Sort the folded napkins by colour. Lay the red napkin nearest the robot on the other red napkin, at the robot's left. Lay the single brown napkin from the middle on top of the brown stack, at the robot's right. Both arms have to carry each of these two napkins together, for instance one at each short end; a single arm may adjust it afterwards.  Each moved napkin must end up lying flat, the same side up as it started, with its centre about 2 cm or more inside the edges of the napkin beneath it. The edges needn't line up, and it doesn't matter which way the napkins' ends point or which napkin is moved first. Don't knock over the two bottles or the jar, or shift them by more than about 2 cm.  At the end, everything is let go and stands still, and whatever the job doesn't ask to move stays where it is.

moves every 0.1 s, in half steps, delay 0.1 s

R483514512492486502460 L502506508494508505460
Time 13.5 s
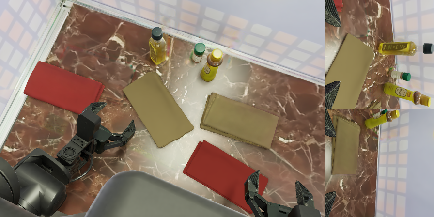C578 R573691251523558578596499472095e535620127 L470721298544560567585498447095e403631197

R465528525485474505460 L503510516487514510460
R457524541486470502460e592540524 L504500533489516509460e462512561
R453524546487470501462e591544535 L507500534491514509461e465514567
R464518536491476500478 L505502526494512507477
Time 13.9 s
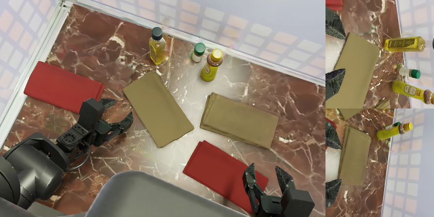C578 R566698255509567573599500488054e544625130 L469724300545569557580498440054e399632203

R464520536493482499487 L509502524495510504487
R454530539488480499495 L505508526493512508500
R449530543489478501500 L507506530493512508500
R454528548491478500500 L508504532494510507500
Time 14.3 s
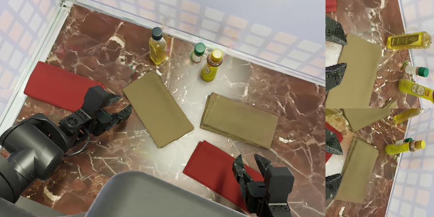C578 R556704262497574567600500505036e554634140 L470726305545575548574499433036e396636214

R452532544490478498500 L509508529494510507500
R451532547490478498500 L507510530493512508500
R469518534495486498500 L505504520495506504500
R471518533497488497500 L504504523498506505500
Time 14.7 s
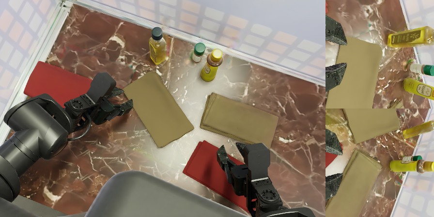C578 R547711270489579561598499518036e560642153 L471727310545579542569499428036e396638224

R460532532490484498500 L504514518494510507500
R448538539488480499500 L506512528493510510500
R470516536497488499500 L503506521496506506500
R470520531497486497500 L507506521497506503500
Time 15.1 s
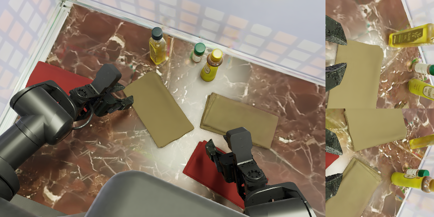C578 R539717275484583554596500528036e563646165 L472730314543583536565500424036e397640232

R460536532489482496500 L504516518494510507500
R450540540489480496500 L505516526493512510500
R469518534497488497500 L504508523496506506500
R471524529495486498500 L504508523498506505500
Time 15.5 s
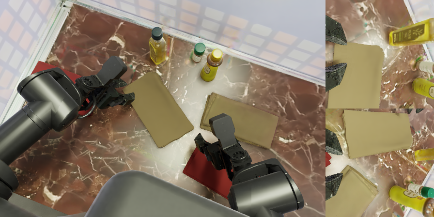C578 R533724279481586547593499538036e564649176 L472733317541586530561499421036e399641239

R462540528489480496500 L501518517495510509500
R460540534490480493500 L501518522494510511500
R476522529496488495500 L504510518496506506500
R481520520497494499500 L505510515499504503500
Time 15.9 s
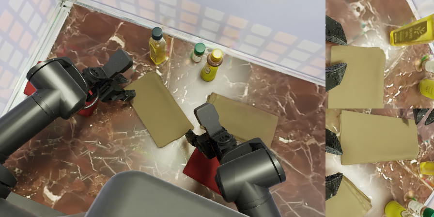C578 R526732284479590539587499549036e564650188 L473736320537590524556499417036e401642247

R483524516497496499500 L501514511
R480524514498494501500 L502512508499502503500
R482518513 L501510506
R489516509499498498500 L502508505
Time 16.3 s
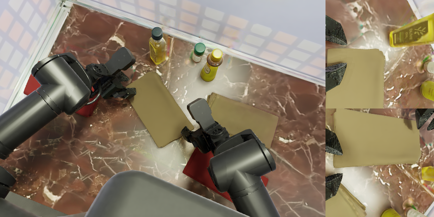C578 R523737287478590537586500552036e563650193 L473738322536590523555500416036e403642250

R488512508e505498520 L502508504500502500500
R489510509e507496521 L503508503
R496510511499496498500 L500506504
R497512508 L500506504499502503500
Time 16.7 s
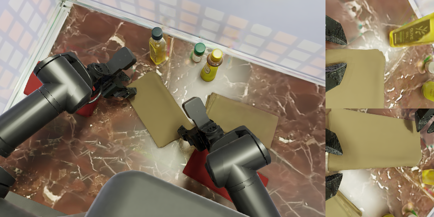C578 R521739288478591536585500552036e563650196 L473740322536590523554500416036e404642251

R491508509 L502506504
R493504503 L502502504
R496500502
hold
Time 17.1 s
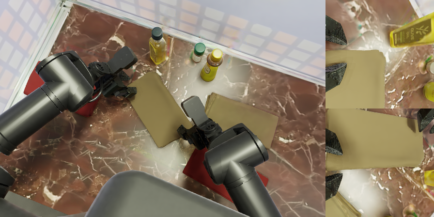C578 R520740288478591535585500553036e562650198 L473740323535591522554500416036e404643252

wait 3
R500504504 L501504502
R502510508500498500500 L501512502
R502512505 L501512502
R504512505 L502510499
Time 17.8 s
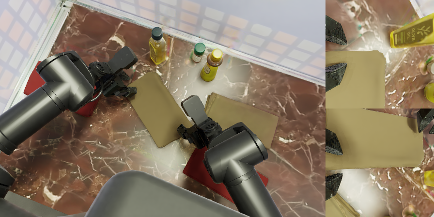C578 R521742290478591536584500554036e562650199 L473742323535591522553500415036e405643253

R501510502 L503508501
R500510500 L503508501
R498508501e509496505 L500508500
R500508500e509496505 L502504499
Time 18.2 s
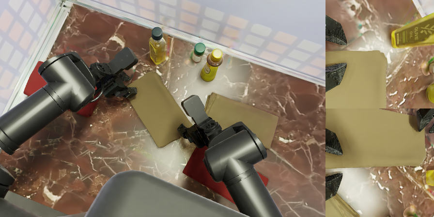C578 R520744290477591536585500553036e562649200 L473744323535591522553500415036e406643253

R504508498 L502504499
R507506497 L502504499
R507504497500500500464 L502502499500498500464
R507504497500500500464 L502502499500498500464
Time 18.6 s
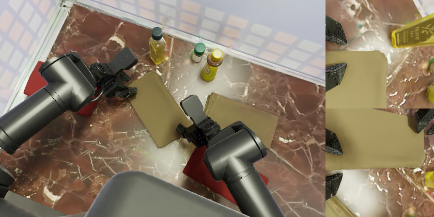C578 R519744290476590535584501554028e563649200 L473744323536591522553499415028e406643253

R513506499501500497473 L496500502503498501472
R507508490498500496488 L492502497501498502489
R504506489497500499492 L495500494500500500492
R504504489497500499492 L498500495500500500492
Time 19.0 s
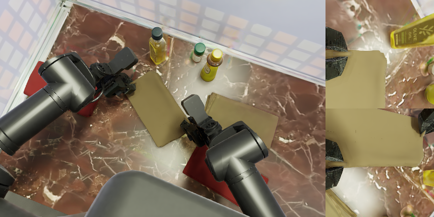C578 R520743291477590537584499554009e563649200 L473743323536591523554500416009e406643252

R505506491497500499492 L498502496500500500492
R501490493 L501486493
R498476496 L503472488
R495464504 L506464484
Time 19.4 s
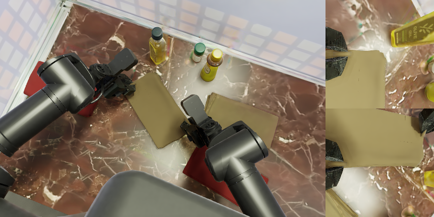C578 R520741290477591535584500554009e564649200 L473740322535591523554500416009e404643251

R494462507 L509462481
R495456504 L508458479
R496450500 L507454477
R498436496 L504438480
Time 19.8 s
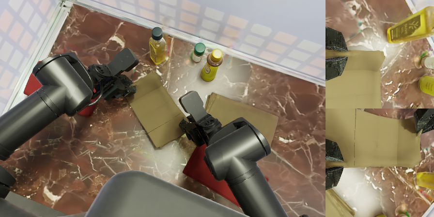C578 R518732290477591535584500554009e564649200 L474732318535591523554500416009e402642249

R503424492 L500422487
R503452497e517494499 L501448497
R504488500e513496500 L501484502
R508506498 L499504498
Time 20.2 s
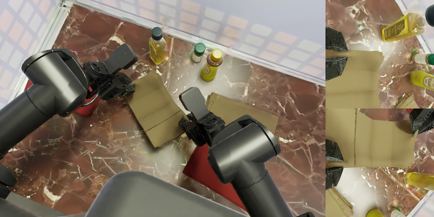C578 R518723290477591536584500554009e566648200 L475723316536591523554500416009e400641248

R504506498 L499504498
R500500500 L500500500
R500500500 L500500500
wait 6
R525492487497494499492 L520492477497494497492
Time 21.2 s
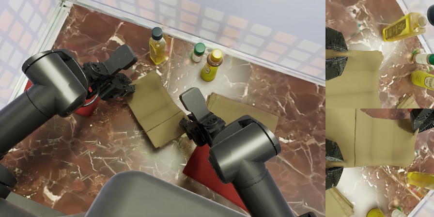C578 R518723289477591536584500554009e568648200 L475723316535591523554500416009e401641247

R549484473497488497492 L539484456493490494492
R552488479498492496492 L539484460493492494492
R550486479498492496492 L535482466496490495492
R555478475497488497492 L543476460493488494492
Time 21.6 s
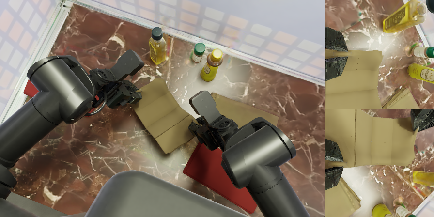C578 R526721285475592532580501560009e577644199 L481720309536591522560496420009e406645242

R569474477496488495492 L553472452491488491492
R573482482496486495492 L557480461494486492492
R577490487498486495492 L561490461492486493492
R580494488498486495492 L564492462491488491492e556518472
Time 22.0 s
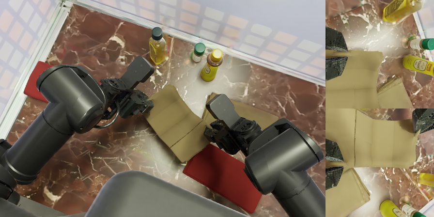C578 R539717281475593527574501568009e588637198 L492717299538590520567488427009e417650235

R579496495498486495492 L565492475493488490492e554514480
R583498504497488493492 L562496482492486493492
R584500506497488493492 L565498483492486493492
R580500512498488495492 L567498492494488492492
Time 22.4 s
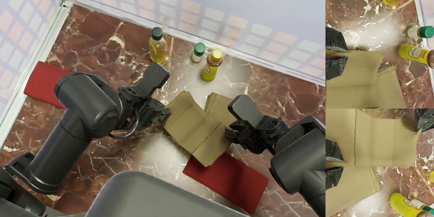C578 R551716280475594523567500574009e597629198 L503716295541589519572481433009e427653230

R582500515496490495492 L566500496494488492492e550506499
R579498519498490495492 L565500499495488494492e546504503
R579498523498490495492 L562500505495490494492
R577500524498490495492 L564498506494490492492
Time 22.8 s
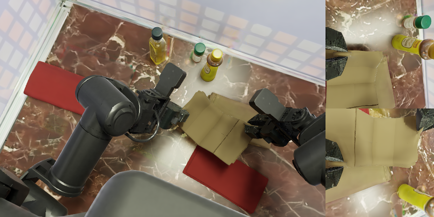C578 R567717284475595518560501580009e603622201 L518716294544588519577474441009e438654230

R576498527498492495492 L561500509495490494492
R572506527498492496492 L560510510496490495492
R571514529498492496492 L562516511495490494492
R567516526498492496492 L561518509495492494492
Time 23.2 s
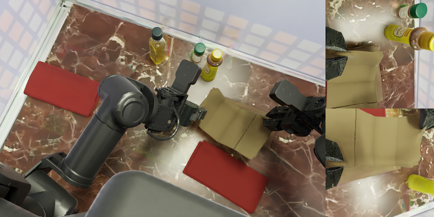C578 R582718289477596515554500584009e604619205 L531718296547586520580468449009e443654234

R549536521498494496492 L542538510498496496492
R534554513 L527556505499498498492
R520560504497496499492 L512564501498498501492e483498534
R512536503 L506538499e477498537
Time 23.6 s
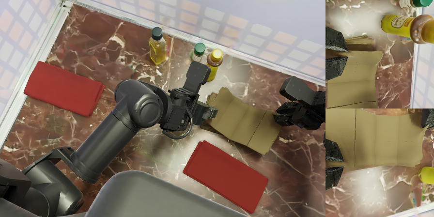C578 R589726292478597514551499586009e602620209 L538725297549585520580465452009e444654238

R507530497 L494532505
R505532496 L494532505
R507534492 L488534503
R503530492 L490528502e477496531
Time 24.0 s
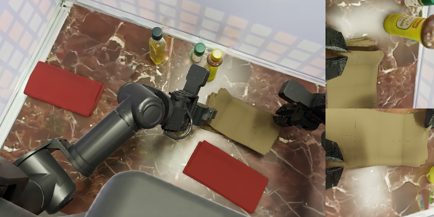C578 R592732292478597513551500586009e599622212 L538732298549585521581465452009e441654243

R503522497 L492522502e474494534
R502518495 L490522502
R503516497 L496518500
R503516497 L496516500
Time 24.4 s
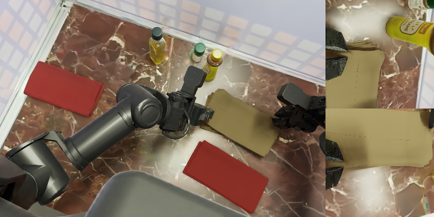C578 R593737291478597513551500586009e597624213 L537737299548585521581466452009e437653248

R501516497 L494516501e486496522
R503516497 L494516501e483494525
R501510497 L492512502
R499504498 L497504499
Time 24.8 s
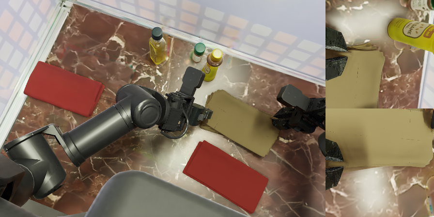C578 R593739291478597513551500586009e596625214 L536739299548585521581466452009e436653251

L497502499
L497502499
L497502499
hold
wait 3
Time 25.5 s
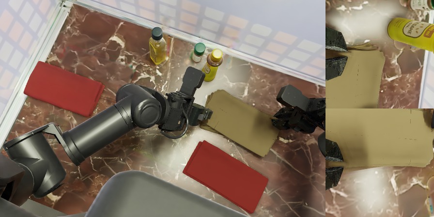C578 R593739291478597513551500586009e596625214 L536739299548585520581466452009e436653251

hold
hold
hold
hold
R501500497500500500520 L500500500500500500520
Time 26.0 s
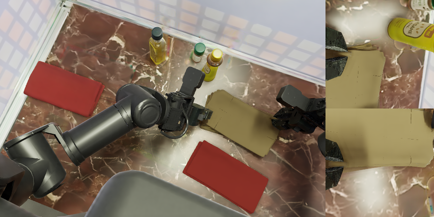C578 R593739291478597513551500586009e596625214 L536739299548585520581466452009e436653251

R501498497500500500520 L500498500500500500520
R500486500501500502517 L500486500500500500516
R503476501500502500507 L503474501499498498506
R499472489501518502510 L504472498502498499510e483496512
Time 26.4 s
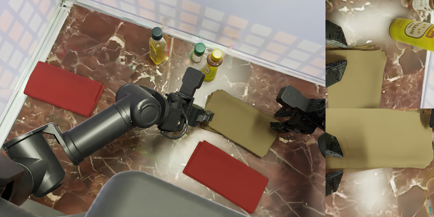C578 R593738290478597513551500586027e597624212 L536737299548586520581466452027e435652251

R494470481503532503509 L501476493503500501509e482496513
R490474465503536503507 L500480487503502503507
R487478457502536505500 L503478483503502503500
R486482451502536505500 L502482475
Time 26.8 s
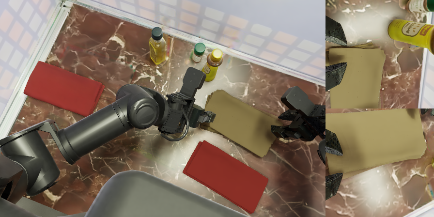C578 R591732286480596520571500570036e601624202 L535734297545587521582469451035e433652251

R487486447503536503500 L502484475503500501500
R484488441503536503500 L499490474
R482490436502536504500 L499492470503500501500e485498500
R483494433502536504500 L497494470502500504500e484498503
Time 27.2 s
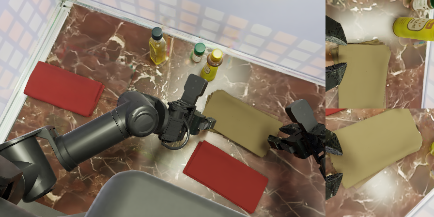C578 R588729275486595528588499548036e602624188 L534732291544587523582471452035e431652249

R480496432503536503500 L497494470502502504500
R480500428502536504500 L503492472503502501500
R478504424502536504500 L498498468503500503500
R478506424503536503500e460514413 L496502467
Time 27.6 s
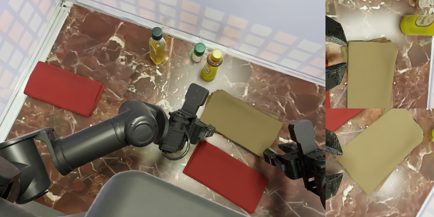C578 R585728263493594534597499523036e599626173 L532732286541588524583475450035e429652247

R475508421502536504500e452514410 L499500465501500502500
R470512424502538504500 L498502466e492500493
R470514426503538503500 L500502467503500501500e493500494
R471514427503538503500 L497508469503502503500
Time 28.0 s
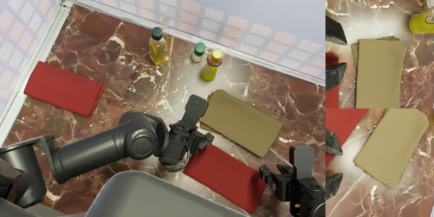C578 R583730251502593538600498499036e591628158 L531733280540588525584477450035e428653245

R473518427502536504500 L498508468502502504500
R474518433503536503500 L499508470
R475520435503538501500 L502508471503500501500
R474522437503538501500 L498512472503500503500
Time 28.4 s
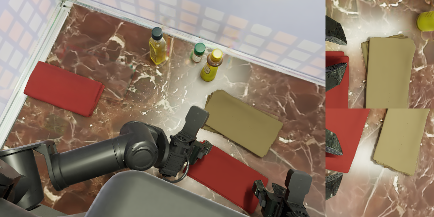C578 R579733239512591539596499473036e579627145 L530735274537589526584480449035e427653242

R477520449503534501500 L499514474
R484514465501522502500 L501508484e501500506
R488514475501514502500 L501508488e501500511
R497514479500510500500 L501508493501500502500
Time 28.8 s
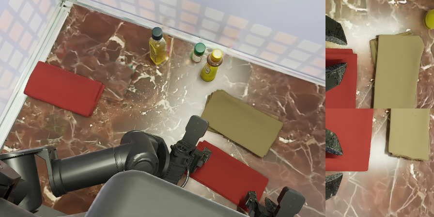C578 R575736230519591537589500454036e568627137 L530738269536589527584481449035e427653241

R493516479500506500500 L501508493
R495512485500504500500 L505504496
R492512486501504502500 L503504497
R496508491503504501500 L504504494
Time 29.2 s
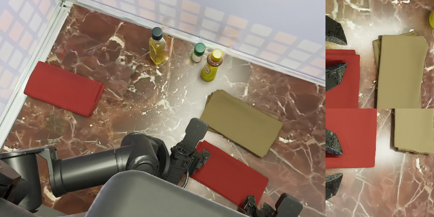C578 R575739226522591536587499451036e565627136 L529740268535590527584483449036e427653241

R492508488501504502500 L504504494
R492510488500504500500e480502496 L504502494e502500508
R494508492e481504498 L504502494e501500511
R497504497
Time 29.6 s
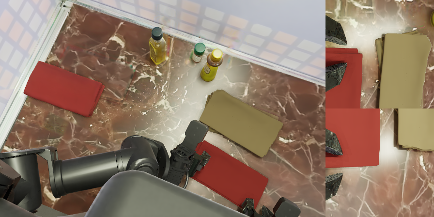C578 R574741223522591536586499449036e563627135 L529741267535590527584482449036e427653241

L503498503
R502498504 L504496505
R502498504 L502496504
R502498504
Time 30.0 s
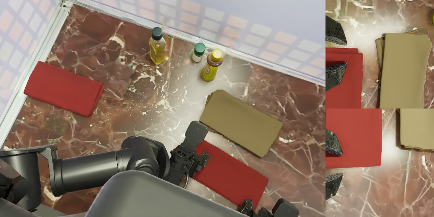C578 R574741223523591536586499448036e562627135 L529741267535589527584482449036e427653242

R502498504
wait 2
R499502503501502502500 L502502504503500501500
R500508504 L501508506
R502512504 L502512504
R502512504 L501514502
R499510503 L501512502
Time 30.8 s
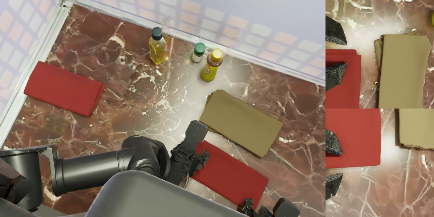C578 R574743224522591536585500447036e561628135 L529743268535589528584483449036e427653242

R499508503 L500510500
R498508501 L502508499
R498508501 L501508497e502500508
R498504501 L499510498e502500508
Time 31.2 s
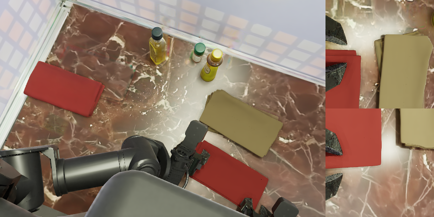C578 R574744224522590536585500447037e561629136 L530744268536589528584482449036e428653242

R498500501 L497508499
R498498501498502501463 L495508498501502502464
R498496501498502501463 L492508497501502502464
R504498498499500498473 L491504495499500503473
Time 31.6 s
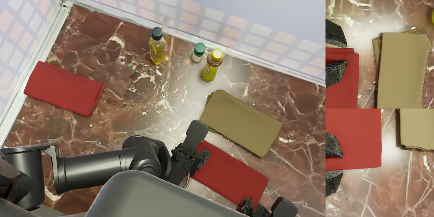C578 R574743224522591536584500446015e561629136 L530743269536589529584483449013e428653243

R502500495500498500486 L490506492499502503488
R498500496498500501492 L492506488498502501492
R498500496498500501492 L493506490498500501492
R498500496500500500492 L493506490499500503492
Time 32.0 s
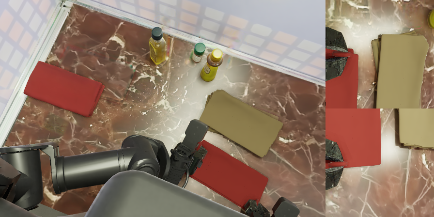C578 R574743224522591536585500447009e561628135 L530743269536588529584482449009e427653244

R496488500 L497488488
R490478502 L502476486
R489468505 L511466486
R488464508 L515466484
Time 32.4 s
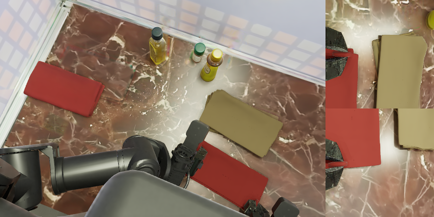C578 R573739224523591536584500446009e561627134 L530739268534589530585484449009e427653243

R488456508 L513460485
R490450507 L513452485
R497436503 L508438490
R503426501 L504426494
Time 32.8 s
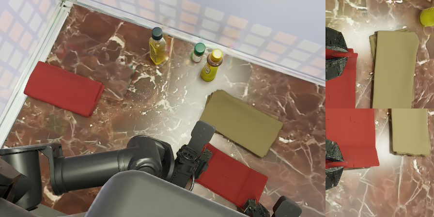C578 R570730226522591536584501446009e561625132 L532730267535589529584484449009e427653243

R504452500 L501454497
R504488498 L501490497
R503506497 L495508494
R502506499 L498508495
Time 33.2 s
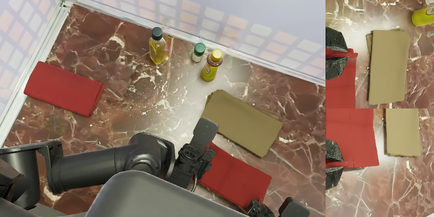C578 R570723225522591536585500447009e562622130 L532723267535589529584483449009e426652243

R500500500 L500500500
R500500500 L500500500
hold
hold
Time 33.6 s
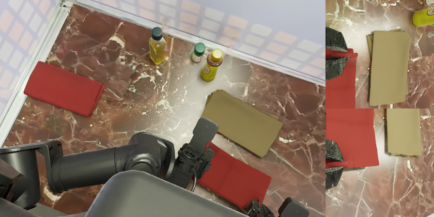C578 R571723226522591536585500447009e562622130 L532723267535589529584484449009e426652244

hold
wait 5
R476496515502498504492 L474496514503498503492
R451494533504498509492 L447494529506496508492
R458492533506498508492 L453496526504496509492
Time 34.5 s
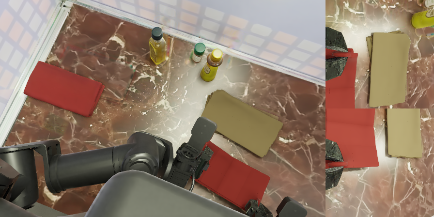C578 R568723227521591536585502447009e562622130 L529722268534589530585486449009e424652244

R459488534505498506492 L457490526504498509492
R449484539506496508492 L446484531506498508492
R439480545507496510492 L436482538507496510492
R462486528503498507492 L458488524503496507492
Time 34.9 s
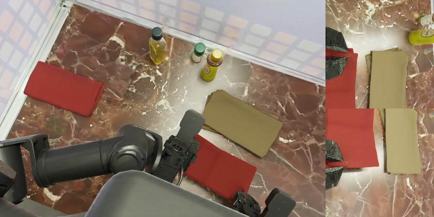C578 R558721233515590540586509449009e560626133 L519720274527590534586493450009e419650246

R461486531505498506492 L461486525505498506492
R451484538506498508492 L445484529507498510492e473490495
R439482545507496510492 L433484537508496512492e468488493
R460486534505498506492 L454488525503496507492
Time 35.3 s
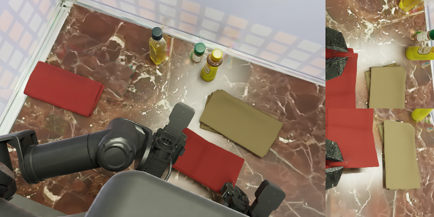C578 R547718241508590544586516452009e557630136 L507717281519590539588502452009e413648247

R459490534503498507492 L454492525503496507492
R448490539504496509492 L442492533507496510492
R438490548508496512492 L432494538508496512492
R458494533506498508492e475518518 L454496525504498509492e481492493
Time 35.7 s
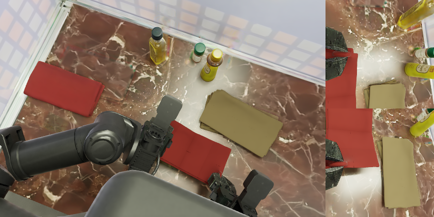C578 R537716248501588547586523454009e553634140 L496716287513590542588509454009e408645247

R457496531503498507492e476520520 L454498525504498509492e484494490
R447498538504498509492 L443498530504494509492
R438498548507496510492 L432498538506494513492
R459498534504498509492 L453498526504498509492
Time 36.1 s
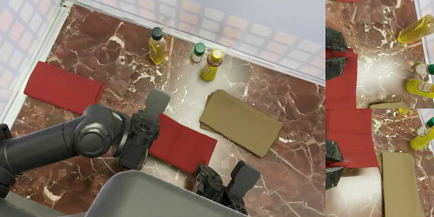C578 R529716253496587549585528456009e550638143 L487715292506589544589515456009e404643247

R459496534504498509492 L454498525506498508492
R448498539506496508492 L442500531505496511492e480488494
R436496547507496510492e495522537 L432500538506496513492e477486493
R456496533504498509492e507516530 L453500528504496509492
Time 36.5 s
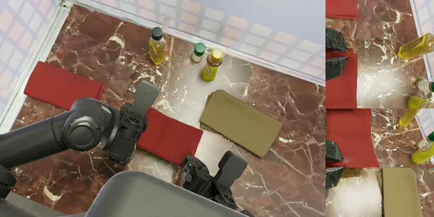C578 R517716261489585552584536459009e547642149 L475715298498588548588524459009e399640248

R460498532503496507492 L453500526504496509492
R451500538503496507492 L440500532505496511492
R436496547507496510492 L428500540506496513492
R455496536506498508492e508514532 L453500526504498509492
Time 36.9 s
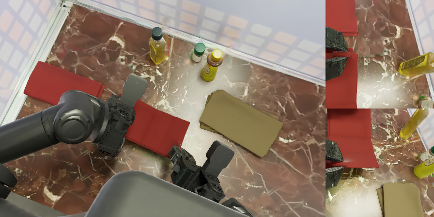C578 R509716267484583553583541461009e546645155 L466715304492586550587531461009e396638249

R458498533504498509492e513514534 L453500526504496509492e489494490
R453500537503496507492 L442502531505496511492e488492488
R439496545505496511492 L431502536506494513492
R455494536504496509492 L450500525504496509492
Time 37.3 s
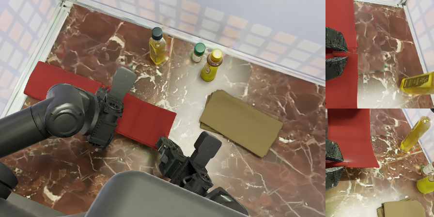C578 R498716275476580556580549465009e545648162 L454715310484583553585539464009e393635249

R459498534503498507492e511512539 L451500527504498509492
R446498540504496509492e511514548 L440500532505498511492
R439500544506494508492 L429500537504496514492e488490499
R459496534505498506492 L451500527504496509492e497498493
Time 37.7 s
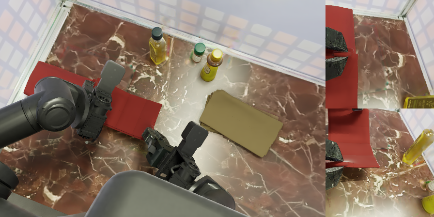C578 R488717282470577557578554468009e545650170 L443715316478581555582546467009e390632250

R456500533504498509492e503508540 L453504526504496509492
R448508539505496511492e506510552 L443510528503496512492
R441512544506494508492 L430508539504494514492
R460504534502496505492 L453504528504496509492
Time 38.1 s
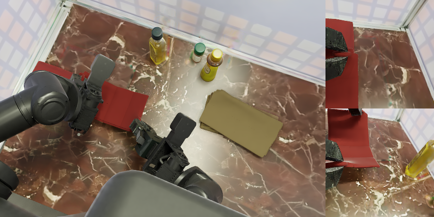C578 R479718287465573558575559470009e544652177 L434717321471578556580551469009e389631250

R469522528502498505492 L464520523503498507492e505506496
R470546527502498505492e505504548 L465538520503498507492e510512493
R468556521501498506492e507502554 L464542517503496507492
R483530516 L480526509
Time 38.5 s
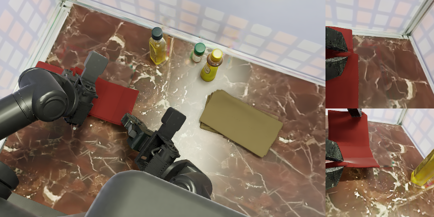C578 R472726293460570559572564472009e542653185 L425723326466575557578557473009e390632250

R501528506 L489522505
R505530502 L494524505
R508534498e518500520 L492526502
R505524502e522500523 L495522502
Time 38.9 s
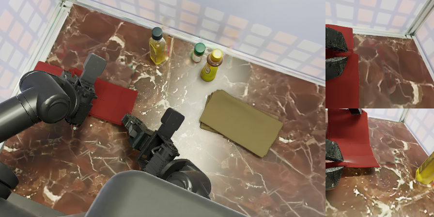C578 R472732293460570559571565472009e543653189 L424728327465574557578557473009e391633250

R507522501 L495516502
R509518500 L497512503
R506514499 L496512502
R505512502 L496510502
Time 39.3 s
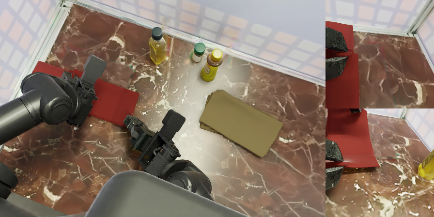C578 R473736293460570559572564473009e545653192 L423731327465574557578557473009e392634250

R503514501e515498519 L496510502
R503512503e516498521 L497510503
R505510502 L498508501
R503504503
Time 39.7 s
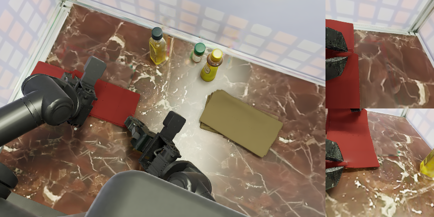C578 R474739293460570559572564473009e546653193 L423733327465574557577557473009e392635250

hold
hold
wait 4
R500498500500500500520
R500498500500500500520
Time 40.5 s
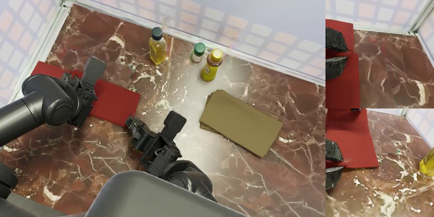C578 R474739293460570559572564473011e547652194 L423733327465574557577557473009e392634250

R500488500500500500516 L476500509
R500476500500500500507 L453500517
R509458485500500500524e539498484 L437504522
R522448470500500500523e555496471 L441512520
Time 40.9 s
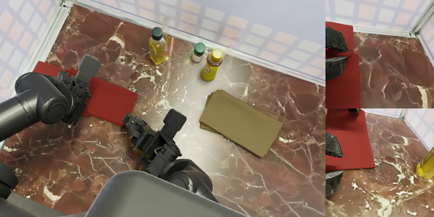C578 R474734293460570560571565472032e550652192 L416733330466575557578557473009e390632251

R522456470501498497517 L454512515
R524458467499498498507 L465514510
R524454456 L471518509
R526462462 L477518506
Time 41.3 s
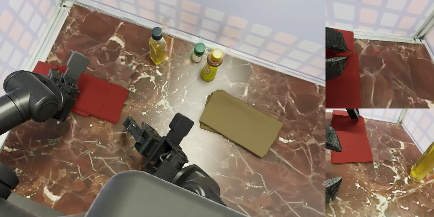C578 R479723287460570560572564473050e558651186 L409737332465574557578557473009e389631252

R525460462 L489508505500500500520
R525450462 L497500503500500500520
R521458469 L499498503500500500516
R511482482 L500488500500500500507
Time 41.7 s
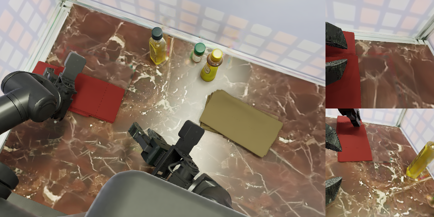C578 R483715282460570560572564473050e565649180 L407738333465574557577557473023e389630252

R504498489 L500476500
R501502493 L510456489500500500523
R499502494 L520442477500500500522
R499502494 L520452477500502500517
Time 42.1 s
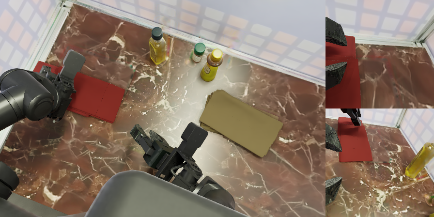C578 R484713281460570560572564473050e566649179 L409730330465574557578557473044e386628251

R500502496 L521458475500502500506
L524458467
L526462470e490494478
L514478483e494500483
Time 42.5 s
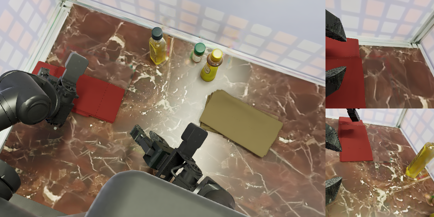C578 R484714280460570559572564473050e566649179 L414722325465574557577558472049e383625249

L511480486
L511476486
L512478488
L509482491
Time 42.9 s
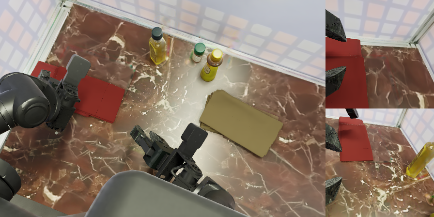C578 R484714280460570559572564473050e566649179 L416719322465575557577557473049e382624247

L506484493
L506484493
L506486493
L506486493
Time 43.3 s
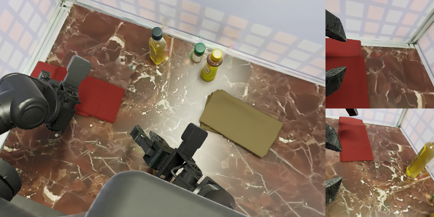C578 R484714280460570559572564473050e566649179 L417716320465575557577557473049e381624247

L506486493
L503492497
hold
hold
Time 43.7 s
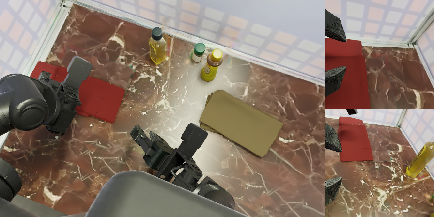C578 R484714280460570559572564473050e566649179 L418714320465575557577557473049e381623246

hold
hold
hold
hold
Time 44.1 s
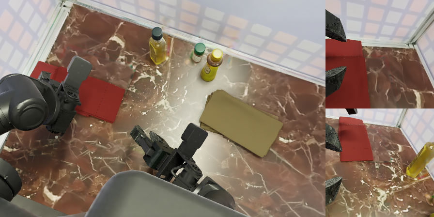C578 R484714280460570559572564473050e566649179 L418714320465574557577557473049e381623246

hold
hold
hold
hold
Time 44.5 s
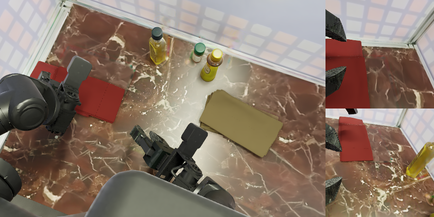C578 R484714280460570559572564473050e566649179 L418714320465574557577557473049e381623246

hold
hold
hold
hold
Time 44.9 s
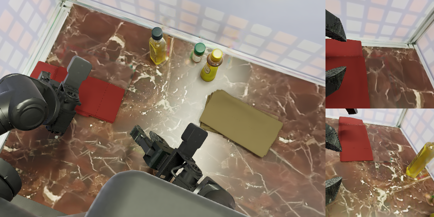C578 R484714280460570559572564473050e566649179 L418714320465574557577557473049e381623246

done
